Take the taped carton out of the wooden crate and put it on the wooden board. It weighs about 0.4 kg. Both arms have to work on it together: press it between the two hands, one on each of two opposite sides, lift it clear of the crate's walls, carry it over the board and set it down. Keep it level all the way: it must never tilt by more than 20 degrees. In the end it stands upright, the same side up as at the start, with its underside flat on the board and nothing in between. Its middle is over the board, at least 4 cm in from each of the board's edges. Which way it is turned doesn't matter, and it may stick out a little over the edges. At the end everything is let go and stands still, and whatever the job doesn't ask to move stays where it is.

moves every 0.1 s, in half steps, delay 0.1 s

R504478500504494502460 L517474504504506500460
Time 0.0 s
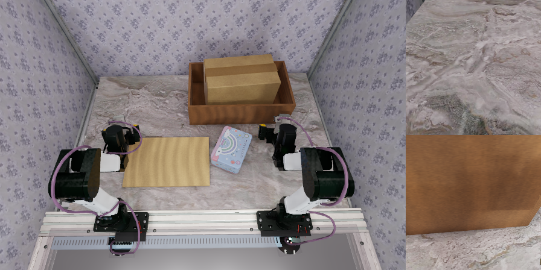C560 R575715385509544589600497492094 L407714383476543587597509523093

R509456499508490502460 L532450506508510497460
R518422503514482503460 L559418514514516496460
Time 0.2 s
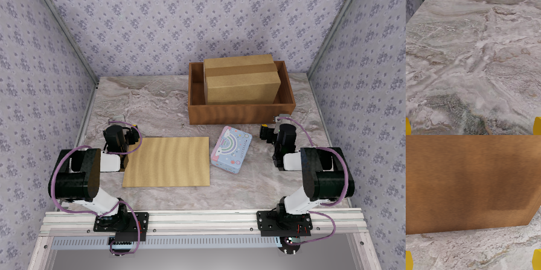C560 R575716385509544589600497492082 L407714383476543587597509522081

R520394509519474504460 L582390524518522495460
R522386519521468503460 L598386535520524494460
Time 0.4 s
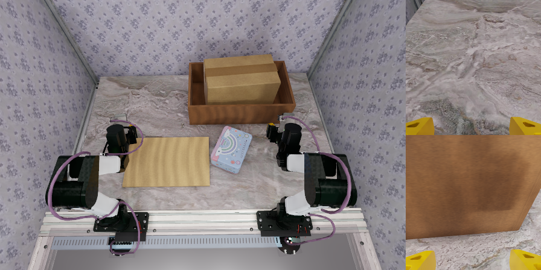C560 R577712385508543590600499492051 L410711383479542588598509519050

R519384533522464505464 L603392539520524494464
R519392545519460504480 L607412541519522493481
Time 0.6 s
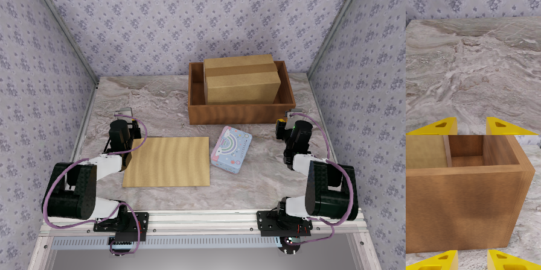C560 R582702386503537593600501497012 L421700387489535593599506510012

R518400550519458504500 L606422544519520493500
R517410563521458503500 L608426550519518493500
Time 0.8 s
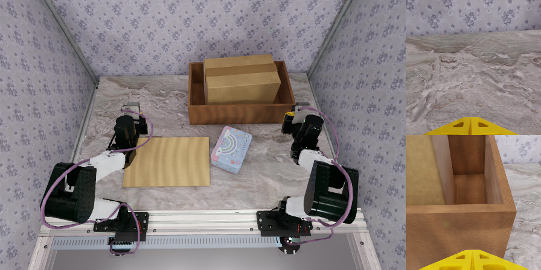C560 R585697388498533594600502501000 L428695389495532595600505503000

R514428574519458504500 L610434558519516493500
R509446585519458504500 L612442564521516492500
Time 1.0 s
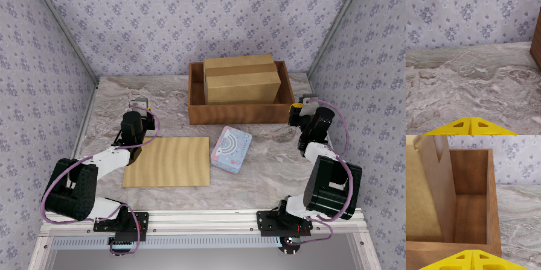C560 R589688395489527596599503510000 L440690393504528596600504495000

R508448590522458505500 L613442570524518489500
R500450597525460503500 L613442577529518489500
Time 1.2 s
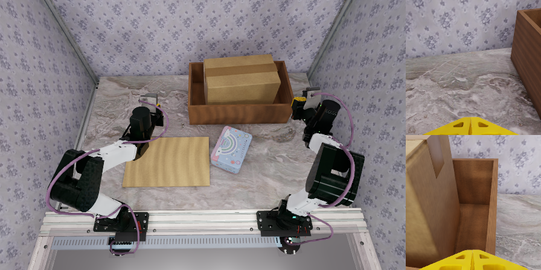C560 R591686400483525595599505516000 L447689396508527596599504490000

R494450601530462502500 L614438582532520487500
R483456603533464503500 L616440585534522486500
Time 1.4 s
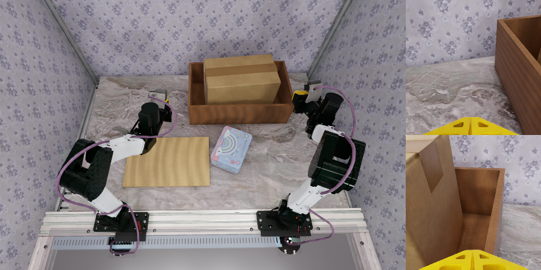C560 R592686408474523594597507525000 L456688401514524596599503485000

R474462604533464503500 L617444587534524486500
R464470596531466504500 L613452587533524488500
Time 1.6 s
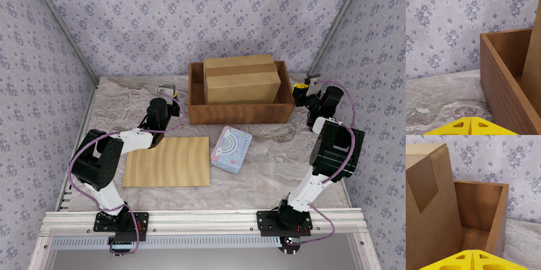C560 R593685416468517593595506532000 L465687408518520596598502481000

R451474591531466504500 L607458586533526488500
R446476572525472503500 L590466573528520492500
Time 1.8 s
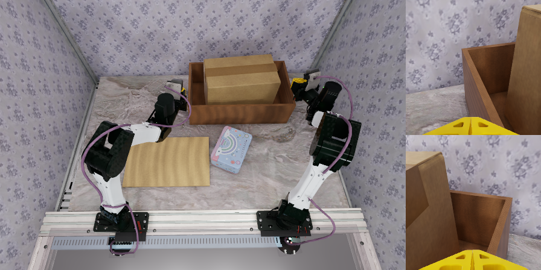C560 R592686427460511591592506539000 L475686417525513596597500475000

R451478560520480502500 L575470566523516495500
R461478544514486500500 L557470549517512496500
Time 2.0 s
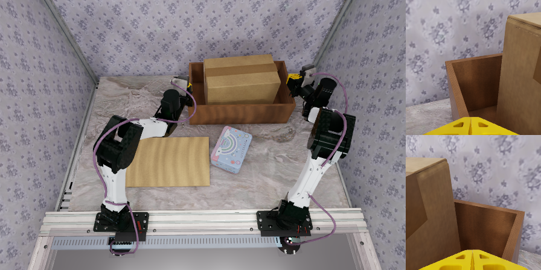C560 R589686432456507589590505544000 L480687422528509596596499472000

R469478537513490501500 L547470541515510498500
R479482523510494501500 L531476523511508498500
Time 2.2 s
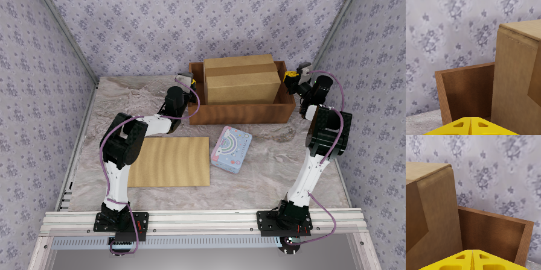C560 R586686436453504588588504547000 L484686427530506595595499470000

R485486514507496500500 L525486513507506500500
R490488511507496500500 L519492504506506501500
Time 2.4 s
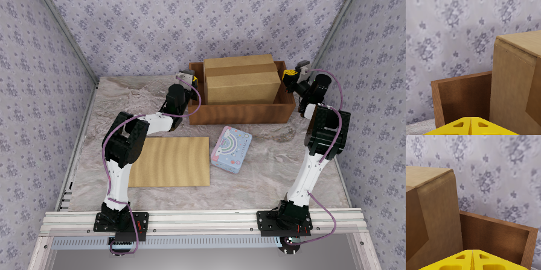C560 R585685437452504588588504548000 L485684429531504595595499469000

R492486510507496500500 L519492504506506501500
R492486510507496500500 L518492505506506501500
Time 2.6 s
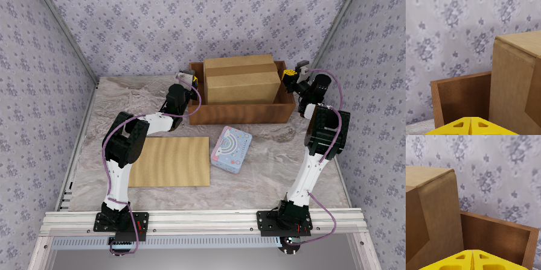C560 R585685437452504588588504548000 L486684429531504595595499469000

R492486510507496500500 L518492505506506501500
R491488508506496498500 L514492503506504501500
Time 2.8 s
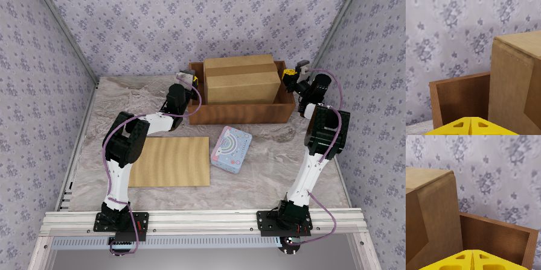C560 R585685437452503588588504548000 L486684429531503595595499469000

R490494504 L510492501
R494496502 L506492501
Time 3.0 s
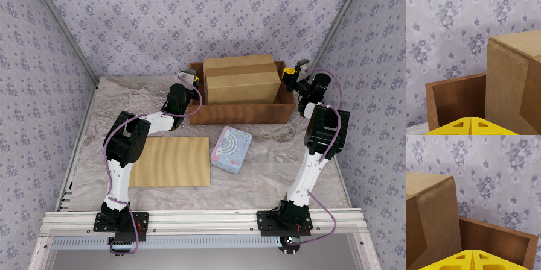C560 R584684438452501587587503548000 L487684430532503595595500468000

L501492502
L498492501
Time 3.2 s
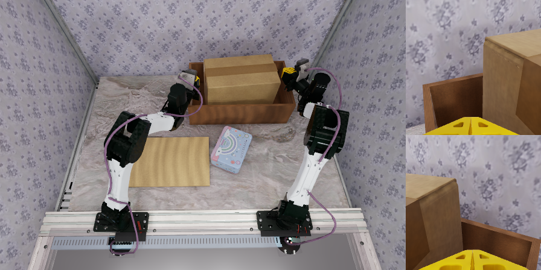C560 R584683438451501587587502549000 L488684430533503594594501467000

L498494501
L498496501
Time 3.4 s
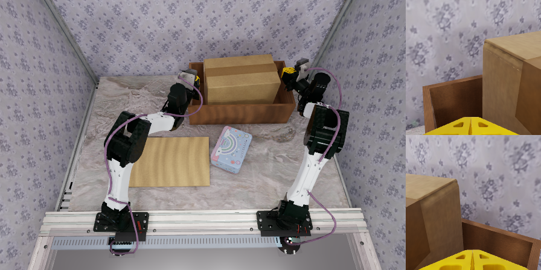C560 R584683438451501587587502549000 L488684430533502594594501467000

hold
hold
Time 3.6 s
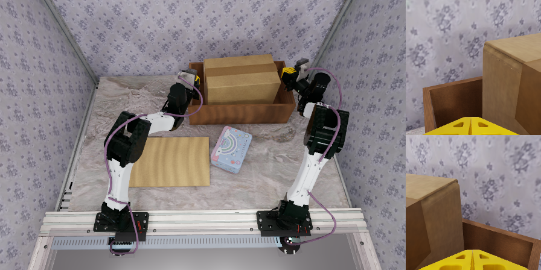C560 R583683438450501587587502550000 L488683430533501594594501467000

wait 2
R486510504 L512506504
R469516508 L525514510
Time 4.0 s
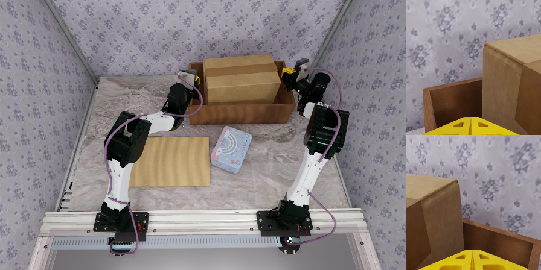C560 R583683438450501587587502550000 L488683430533501594594501467000

R460516511 L535514513
R457512511 L536514512
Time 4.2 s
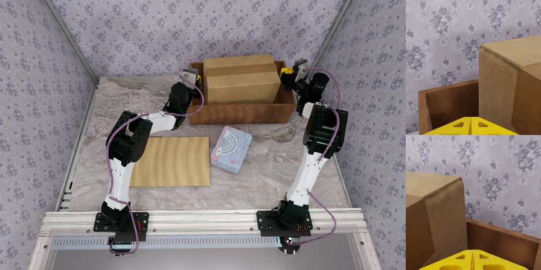C560 R581684439449501586586502551000 L491684431534500594594500466000

R467506507 L531510508
R479504504500506500500 L524508504496496500500
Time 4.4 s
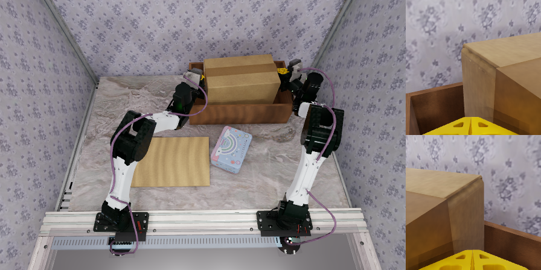C560 R576685439447501585585502553000 L494684432535499594594500465000

R478504500 L522510498494500502500
R472506497500500500500 L530512491494504502500
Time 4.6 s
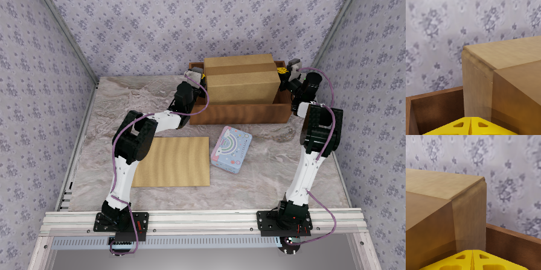C560 R576685440448501585585502552000 L494684433533499594594500467000

R471506495 L533510488494508502500
R469506492500496500500 L535508485494508502500
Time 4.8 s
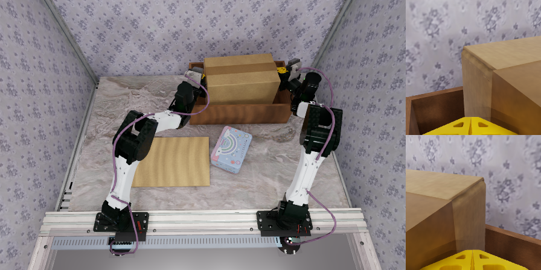C560 R576685440449501586586502551000 L494684433533499595595500467000

R469504492 L535506485494508502500
R469502492 L535504485494508502500
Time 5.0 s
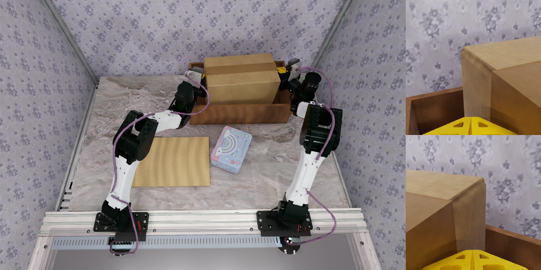C560 R576685440449501586586502551000 L495684433532499595595500468000

R469500492 L535500485494510502500
R469498492 L534496483494510502500
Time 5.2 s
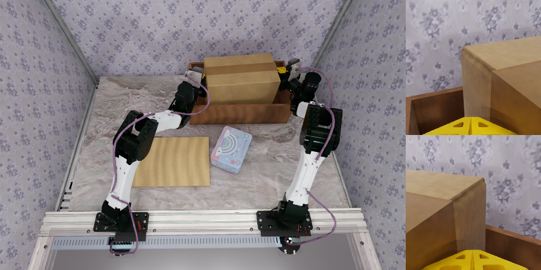C560 R576685440449501586586502551000 L495684433532499595595500468000

R470494491 L532490484494510502500
R471490492 L532484484494510502500
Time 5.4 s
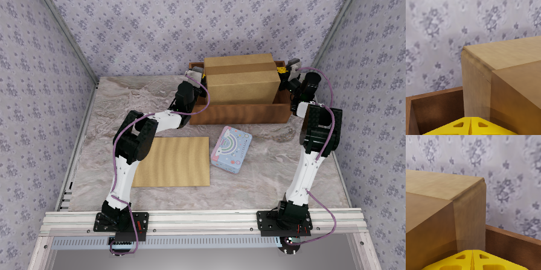C560 R576685440449501586586502551000 L495684433532499595595500468000

R471484492 L532476484496508500500
R471478492 L531468482496508500500
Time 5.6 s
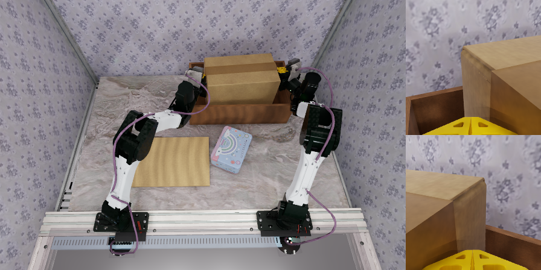C560 R576685440449501586586502551000 L495684433532500595595500468000

R471466492 L529456482496508500500
R473452491 L529444482497508499500
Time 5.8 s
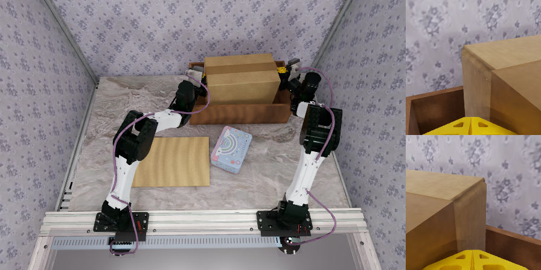C560 R576685440450501586586502550000 L495684434532501595595500468000

R476432492500496500500 L526428481497508499500
R476410492 L523414480499508498500
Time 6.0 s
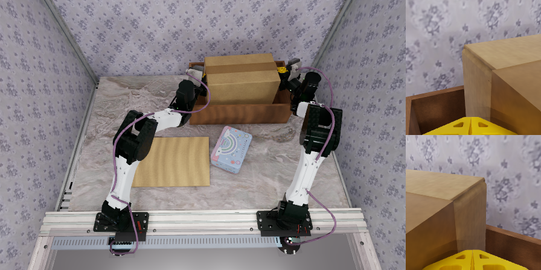C560 R576685441450502586586503550000 L495684434531502595595501469000

R476412489 L522416479501508497500
R475412487506496498500 L523418476505508497500
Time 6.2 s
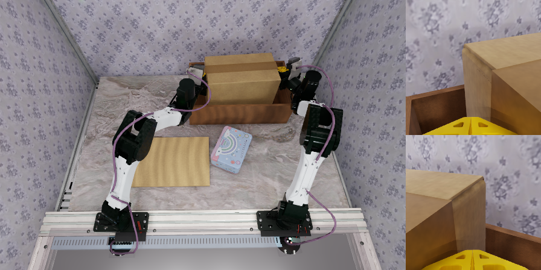C560 R576685441450504587587505550000 L495683435531505595595501469000

R474416486511496498500 L522420474508508495500
R473418487512494497500 L522420474508508495500
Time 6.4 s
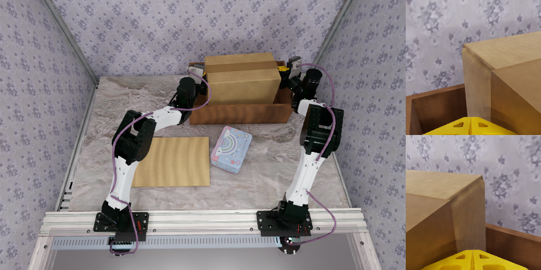C560 R576684441450506587587507549000 L495683435531506595595502469000

R473416487515494498500 L522418474510508494500
R473416487515494498500 L522418474510508494500
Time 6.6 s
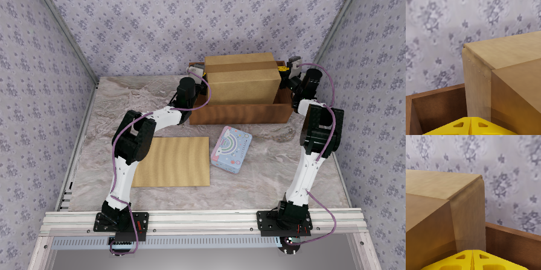C560 R576684441451507587587507549000 L495683435531507595595502469000

R473420487517494496500 L521422477510508494500
R476430489515494498500 L520432480510508494500
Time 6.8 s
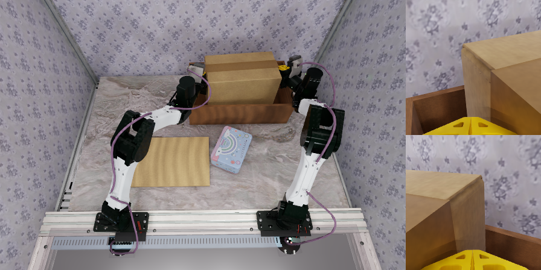C560 R576682441451506587587506549000 L495680434531507595595502468000

R476452492511494498500 L519454485508508495500
R478480495506494498500 L519482493504506495500
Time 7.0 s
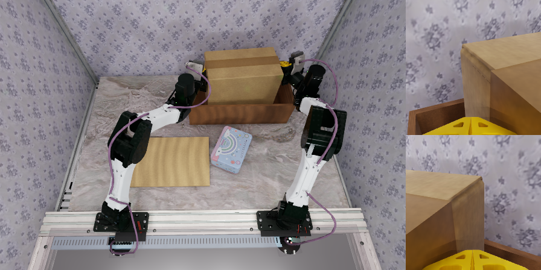C560 R576675440451502587587503549000 L495674433532503595595501468000

R480502498 L518504495499506498500
R480510498500494500500 L518512495499506498500
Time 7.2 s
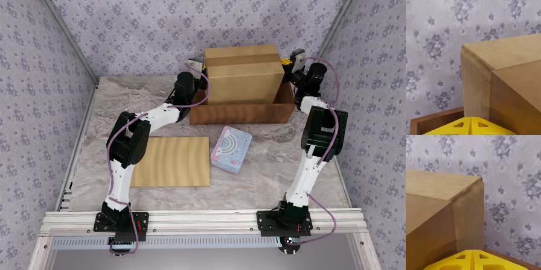C560 R576673440451501587587502549000 L495672433532501595595501468000

R480510498500494500500 L518512495499506498500
R482510497500494500500 L518512495500506500500
R482510497500494500500 L518512495499506498500
R482510497500494500500 L518512495499506498500
R482510497500494500500 L518512495499506498500
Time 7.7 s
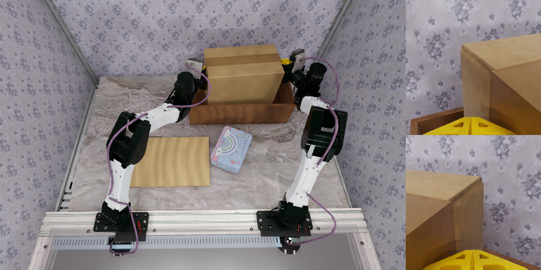C560 R576673440452501588588502548000 L495672433532501595595501468000

R482510497500494500500 L518512495500506500500
R482510497500494500500 L518512495499506498500
R482510497500492500500 L518512495499506498500
R475484497498490501500 L526486496497510499500
R466456495498486501500 L532460494497512499500
R463420495498488501500 L529424498497516499500
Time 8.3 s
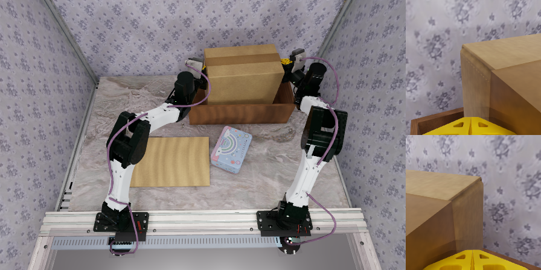C560 R576673440452501588588502548000 L495671433532502595595501468000

R460390490500490500500 L523400499497518499500
R440376472496496500500 L502380499497524499500
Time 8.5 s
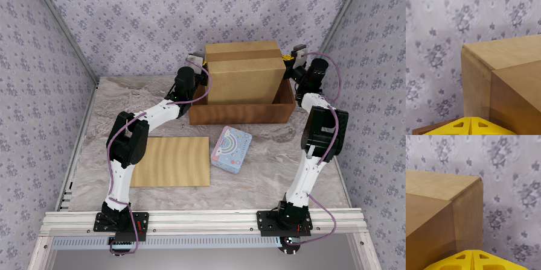C560 R577667442453501588588502547000 L496665434531501595595501469000

R417376463494500502500 L480374498496530500500
R382406442489502502500 L445406488492534503500
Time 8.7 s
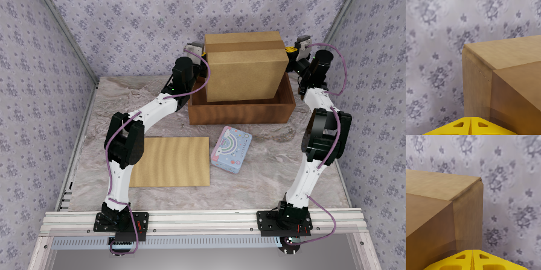C560 R576655440455500589589501545000 L494653436533500594594500467000

R359440428487504501500 L421442477489536502500
R349482409484508501500 L413474453490538504500
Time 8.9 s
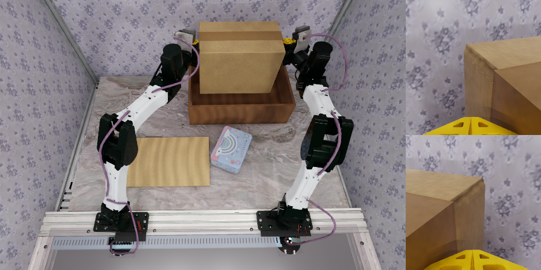C560 R568643436458498591591500542000 L486641436537498593593500463000

R351516396481510500500 L414500439492538503500
R356540390480510498500 L423530424490536504500
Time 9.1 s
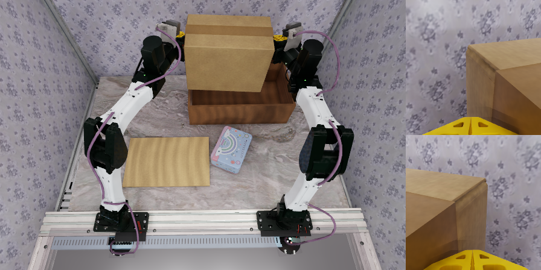C560 R560637431461497592592500539000 L478635434540496591591501460000

R363548390483508496500 L429540415489534502500
R368550390485504495500 L433542403491530501500
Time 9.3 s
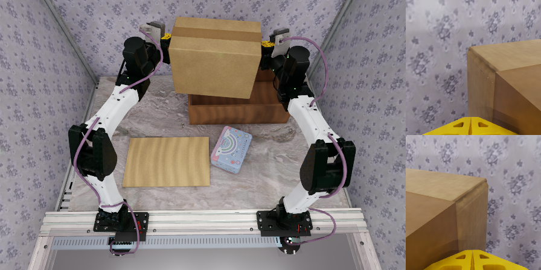C560 R546636419466499594594501534000 L465633427545498589589501455000

R371546390490498495500 L434532393494528499500
R371542390492494495500 L436532382492524498500
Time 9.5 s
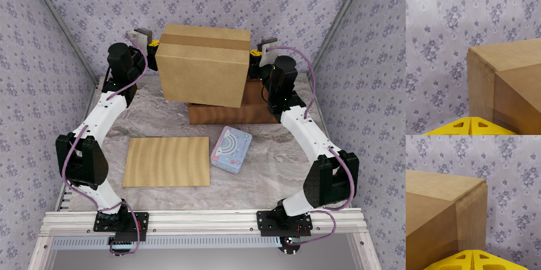C560 R537636409470501595595501530000 L456635420548500588588501452000

R372540389492492495500 L438538376489522498500
R376538387494492494500 L440538372489520498500
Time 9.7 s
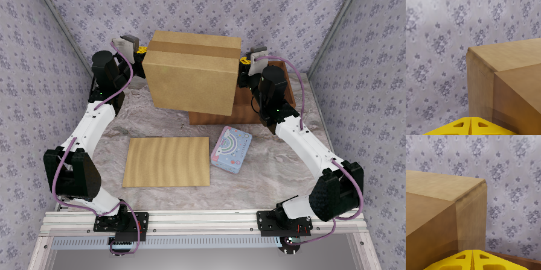C560 R528636399471500596596501529000 L447634411549500587587501451000

R377538386494490494500 L441542371488520496500
R382556386495490496500 L448556370489520498500
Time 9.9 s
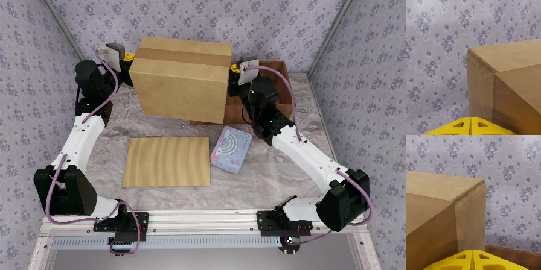C560 R520634389472499596596501528000 L439632401548498588588502452000

R386570388497490495500 L451572372492522498500
R389628405494490490500 L463612383487522499500
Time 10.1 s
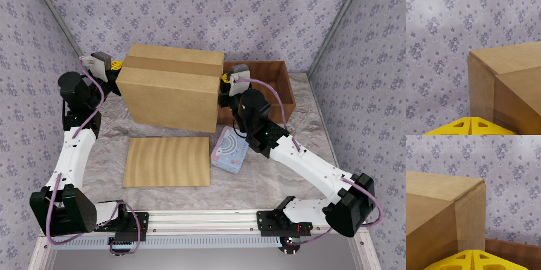C560 R513635378472499596596502528000 L432632390548496588588503452000

R391670422491488487500 L471636395489522498500
R410686444493488485500 L485662421485522495500
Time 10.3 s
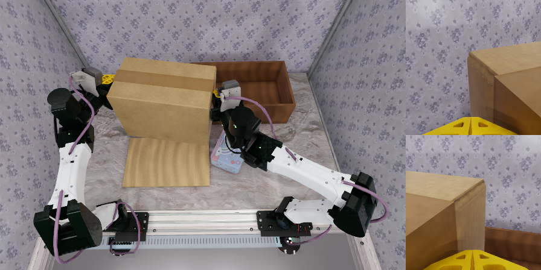C560 R507641369473500596596501527000 L426638381548497588588503452000

R424684456495486489500 L496670441487522494500
R441664471497484492500 L510658460488522493500
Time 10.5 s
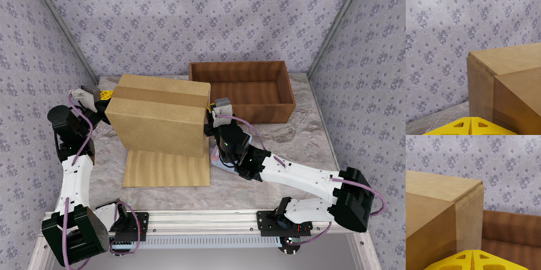C560 R503654364475502597597499525000 L422651376548500588588500452000

R451650479500482496500 L517646468491520494500
R457628489500480496500 L523626476494520494500
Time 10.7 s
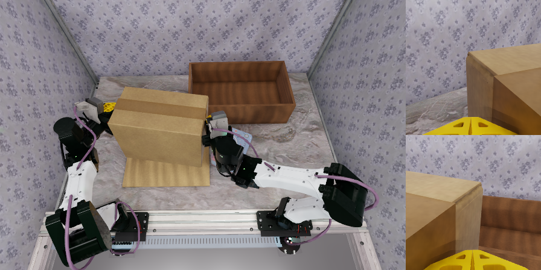C560 R503665362476503597597498524000 L421662373549502587587499451000

R460616490501478497500 L524616475494518494500
R461596491501476497500 L524600475495518496500
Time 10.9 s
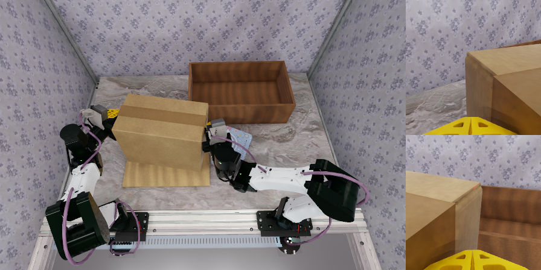C560 R503674361477503597597498523000 L421671373550502587587498450000

R463584490501476497500 L525588472495516496500
R464572492501478497500 L525578472495516496500
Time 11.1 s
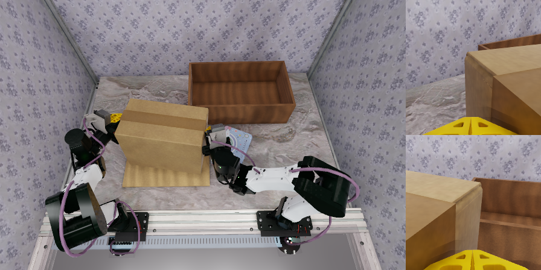C560 R503680361477503597597498523000 L422676373550502587587498450000

R464566492500478496500 L525572472494516494500
R467564493500478496500 L525570472494516494500
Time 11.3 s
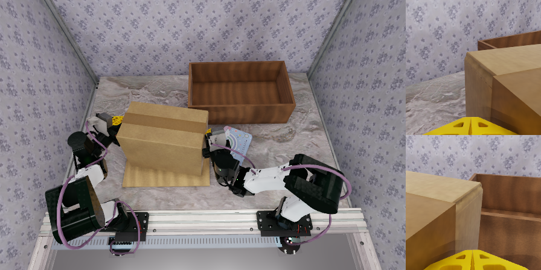C560 R503683361476502597597500524000 L422680373550502587587499450000

R469570492499478491500 L526574469491516494500
R494554502499488491500 L500554478495504496500
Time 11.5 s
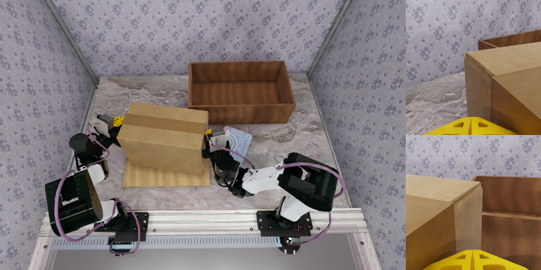C560 R502684361476500597597502524000 L421682373550500586586501450000

R519538511499500491500 L473538487496494498500
R543528508495506489500 L446526490493486497500
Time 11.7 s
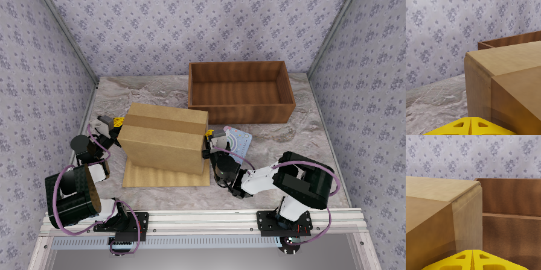C560 R502684361476498597597504524000 L422682373551498586586502449000

R569518504494512487500 L419518492490480495500
R596494498495524489514 L400498495488470493514
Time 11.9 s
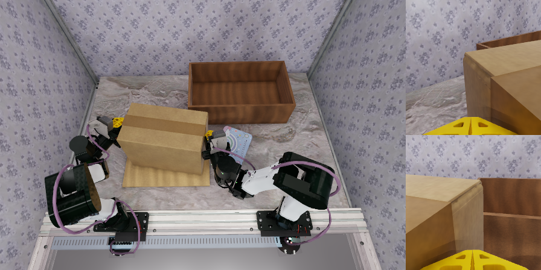C560 R503683360474497596596504526000 L421682372552498585585504448000

R613482499493536485514 L385476498488460493514
R618488498488546477540 L382464494484454489540
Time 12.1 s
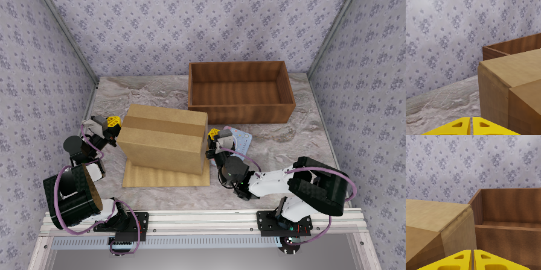C560 R506675357473492596596510527007 L416677372550495587587508451006

R619500497481554467540 L381470493477450482540
R604512500478554462540 L392488491471454476540
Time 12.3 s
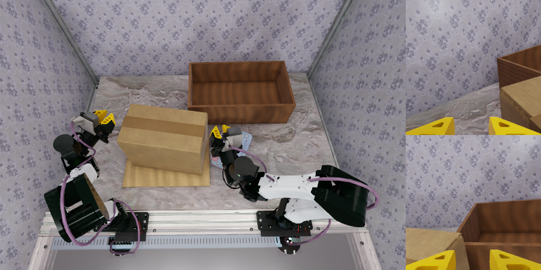C560 R510668355476489596596515525023 L412670371546493589589513455023

R587510502478552462540 L401502490468456473540
R567530512480546461538 L416536494467462471538
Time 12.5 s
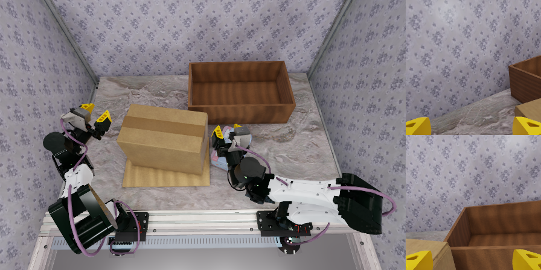C560 R517661352484490598597516518062 L407659370540491591591515462061

R555552519482538461524 L427558501467468471524
R548568526482534461509 L432572505470470472508
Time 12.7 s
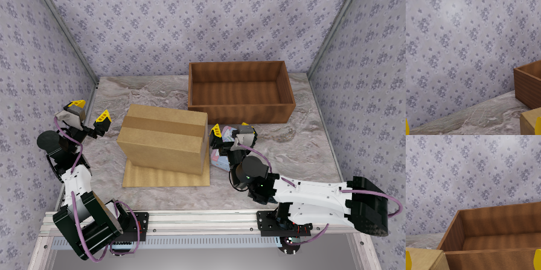C560 R519658351487492599598515514088 L405656369537492592592514464087

R542566525485530465500 L433568507472470475500
R539560525487530468500 L435562506476470477500
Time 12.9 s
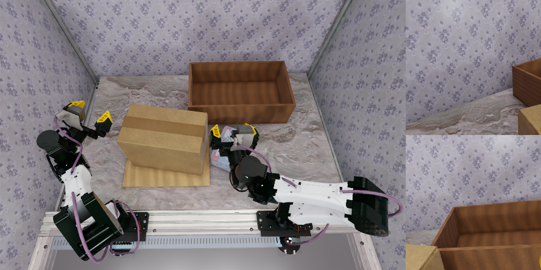C560 R519659351489494599599512512092 L405657369537494593592511464091

R539554525489528471500 L435560506477470479500
R535548521489524476500 L444554505481474481500
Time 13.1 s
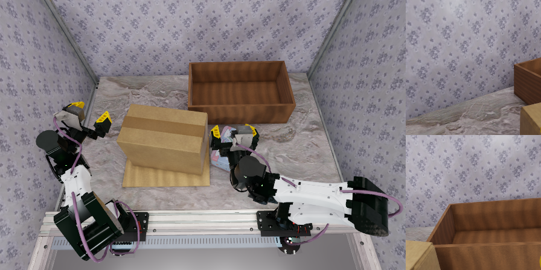C560 R520660351490495599599510510093 L404658369536495593593510465091

R530538517492518479500 L460548504483482485500
R520526509496512486500 L476540503487488487500
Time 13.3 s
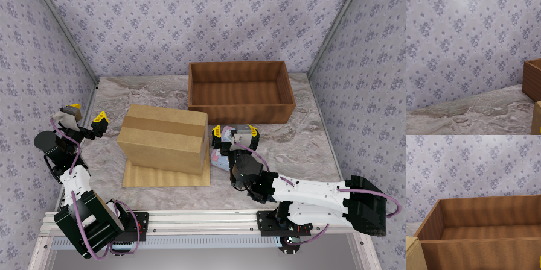C560 R522663353496498600600505504093 L399661369528497596596505472091

R509518504497506492500 L488528500492494491500
R504512502 L497516499
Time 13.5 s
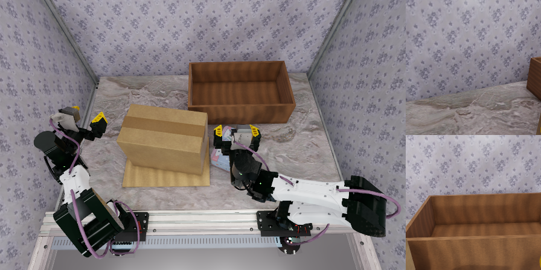C560 R524665354500499600600501500093 L397664369525500597597501475091

R503506501 L502504499
hold
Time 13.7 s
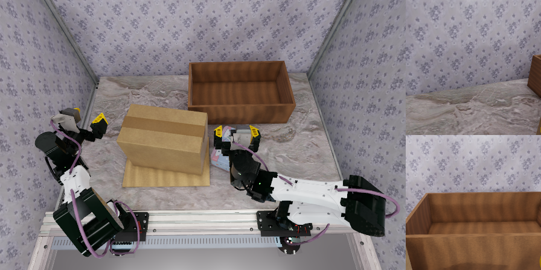C560 R524666354501500600600500499093 L397665369524501597597499476091

L502496499
L503496498
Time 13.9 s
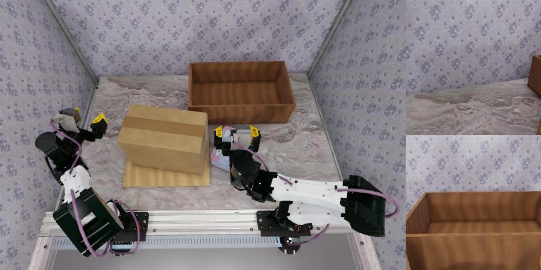C560 R524666354501500600600499499093 L397665369524501597597499476091

L502496499
L504496500
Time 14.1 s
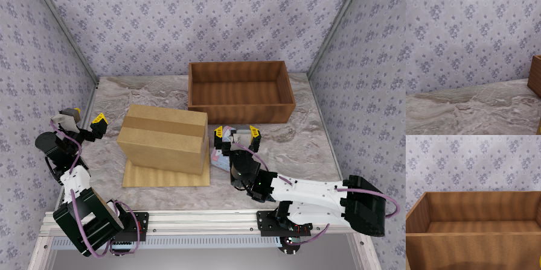C560 R524666354501500600600499499093 L397665369524501597597498476091

L503496501
L502496499
L502496499
L502496499
L502496499
L502496499
L502496499
L502496499
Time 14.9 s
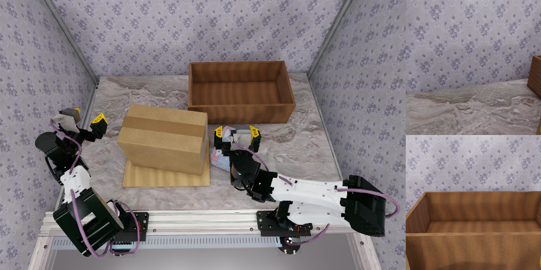C560 R524667354501500600600499499093 L397665369524501597597498476091

hold
hold
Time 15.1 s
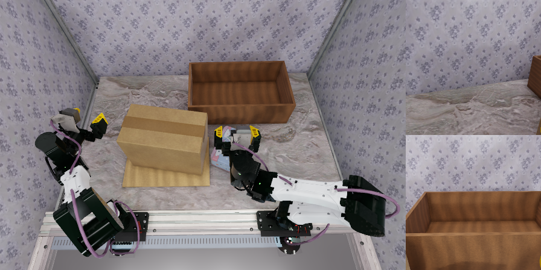C560 R524667354501500600600499499093 L397665369524501597597498476091

hold
hold
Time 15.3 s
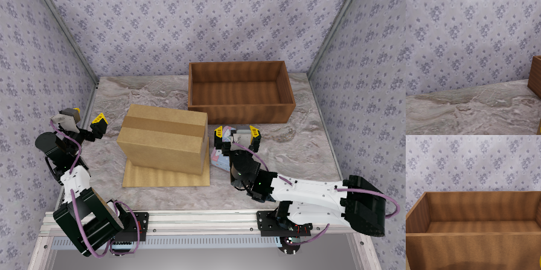C560 R524667354501500600600499499093 L397665369524500597597499476091

hold
hold
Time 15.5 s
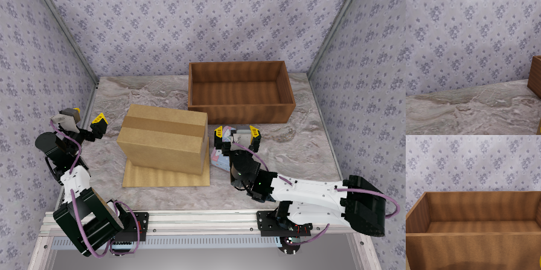C560 R524667354501500600600499499093 L397665369524500597597499476091

done
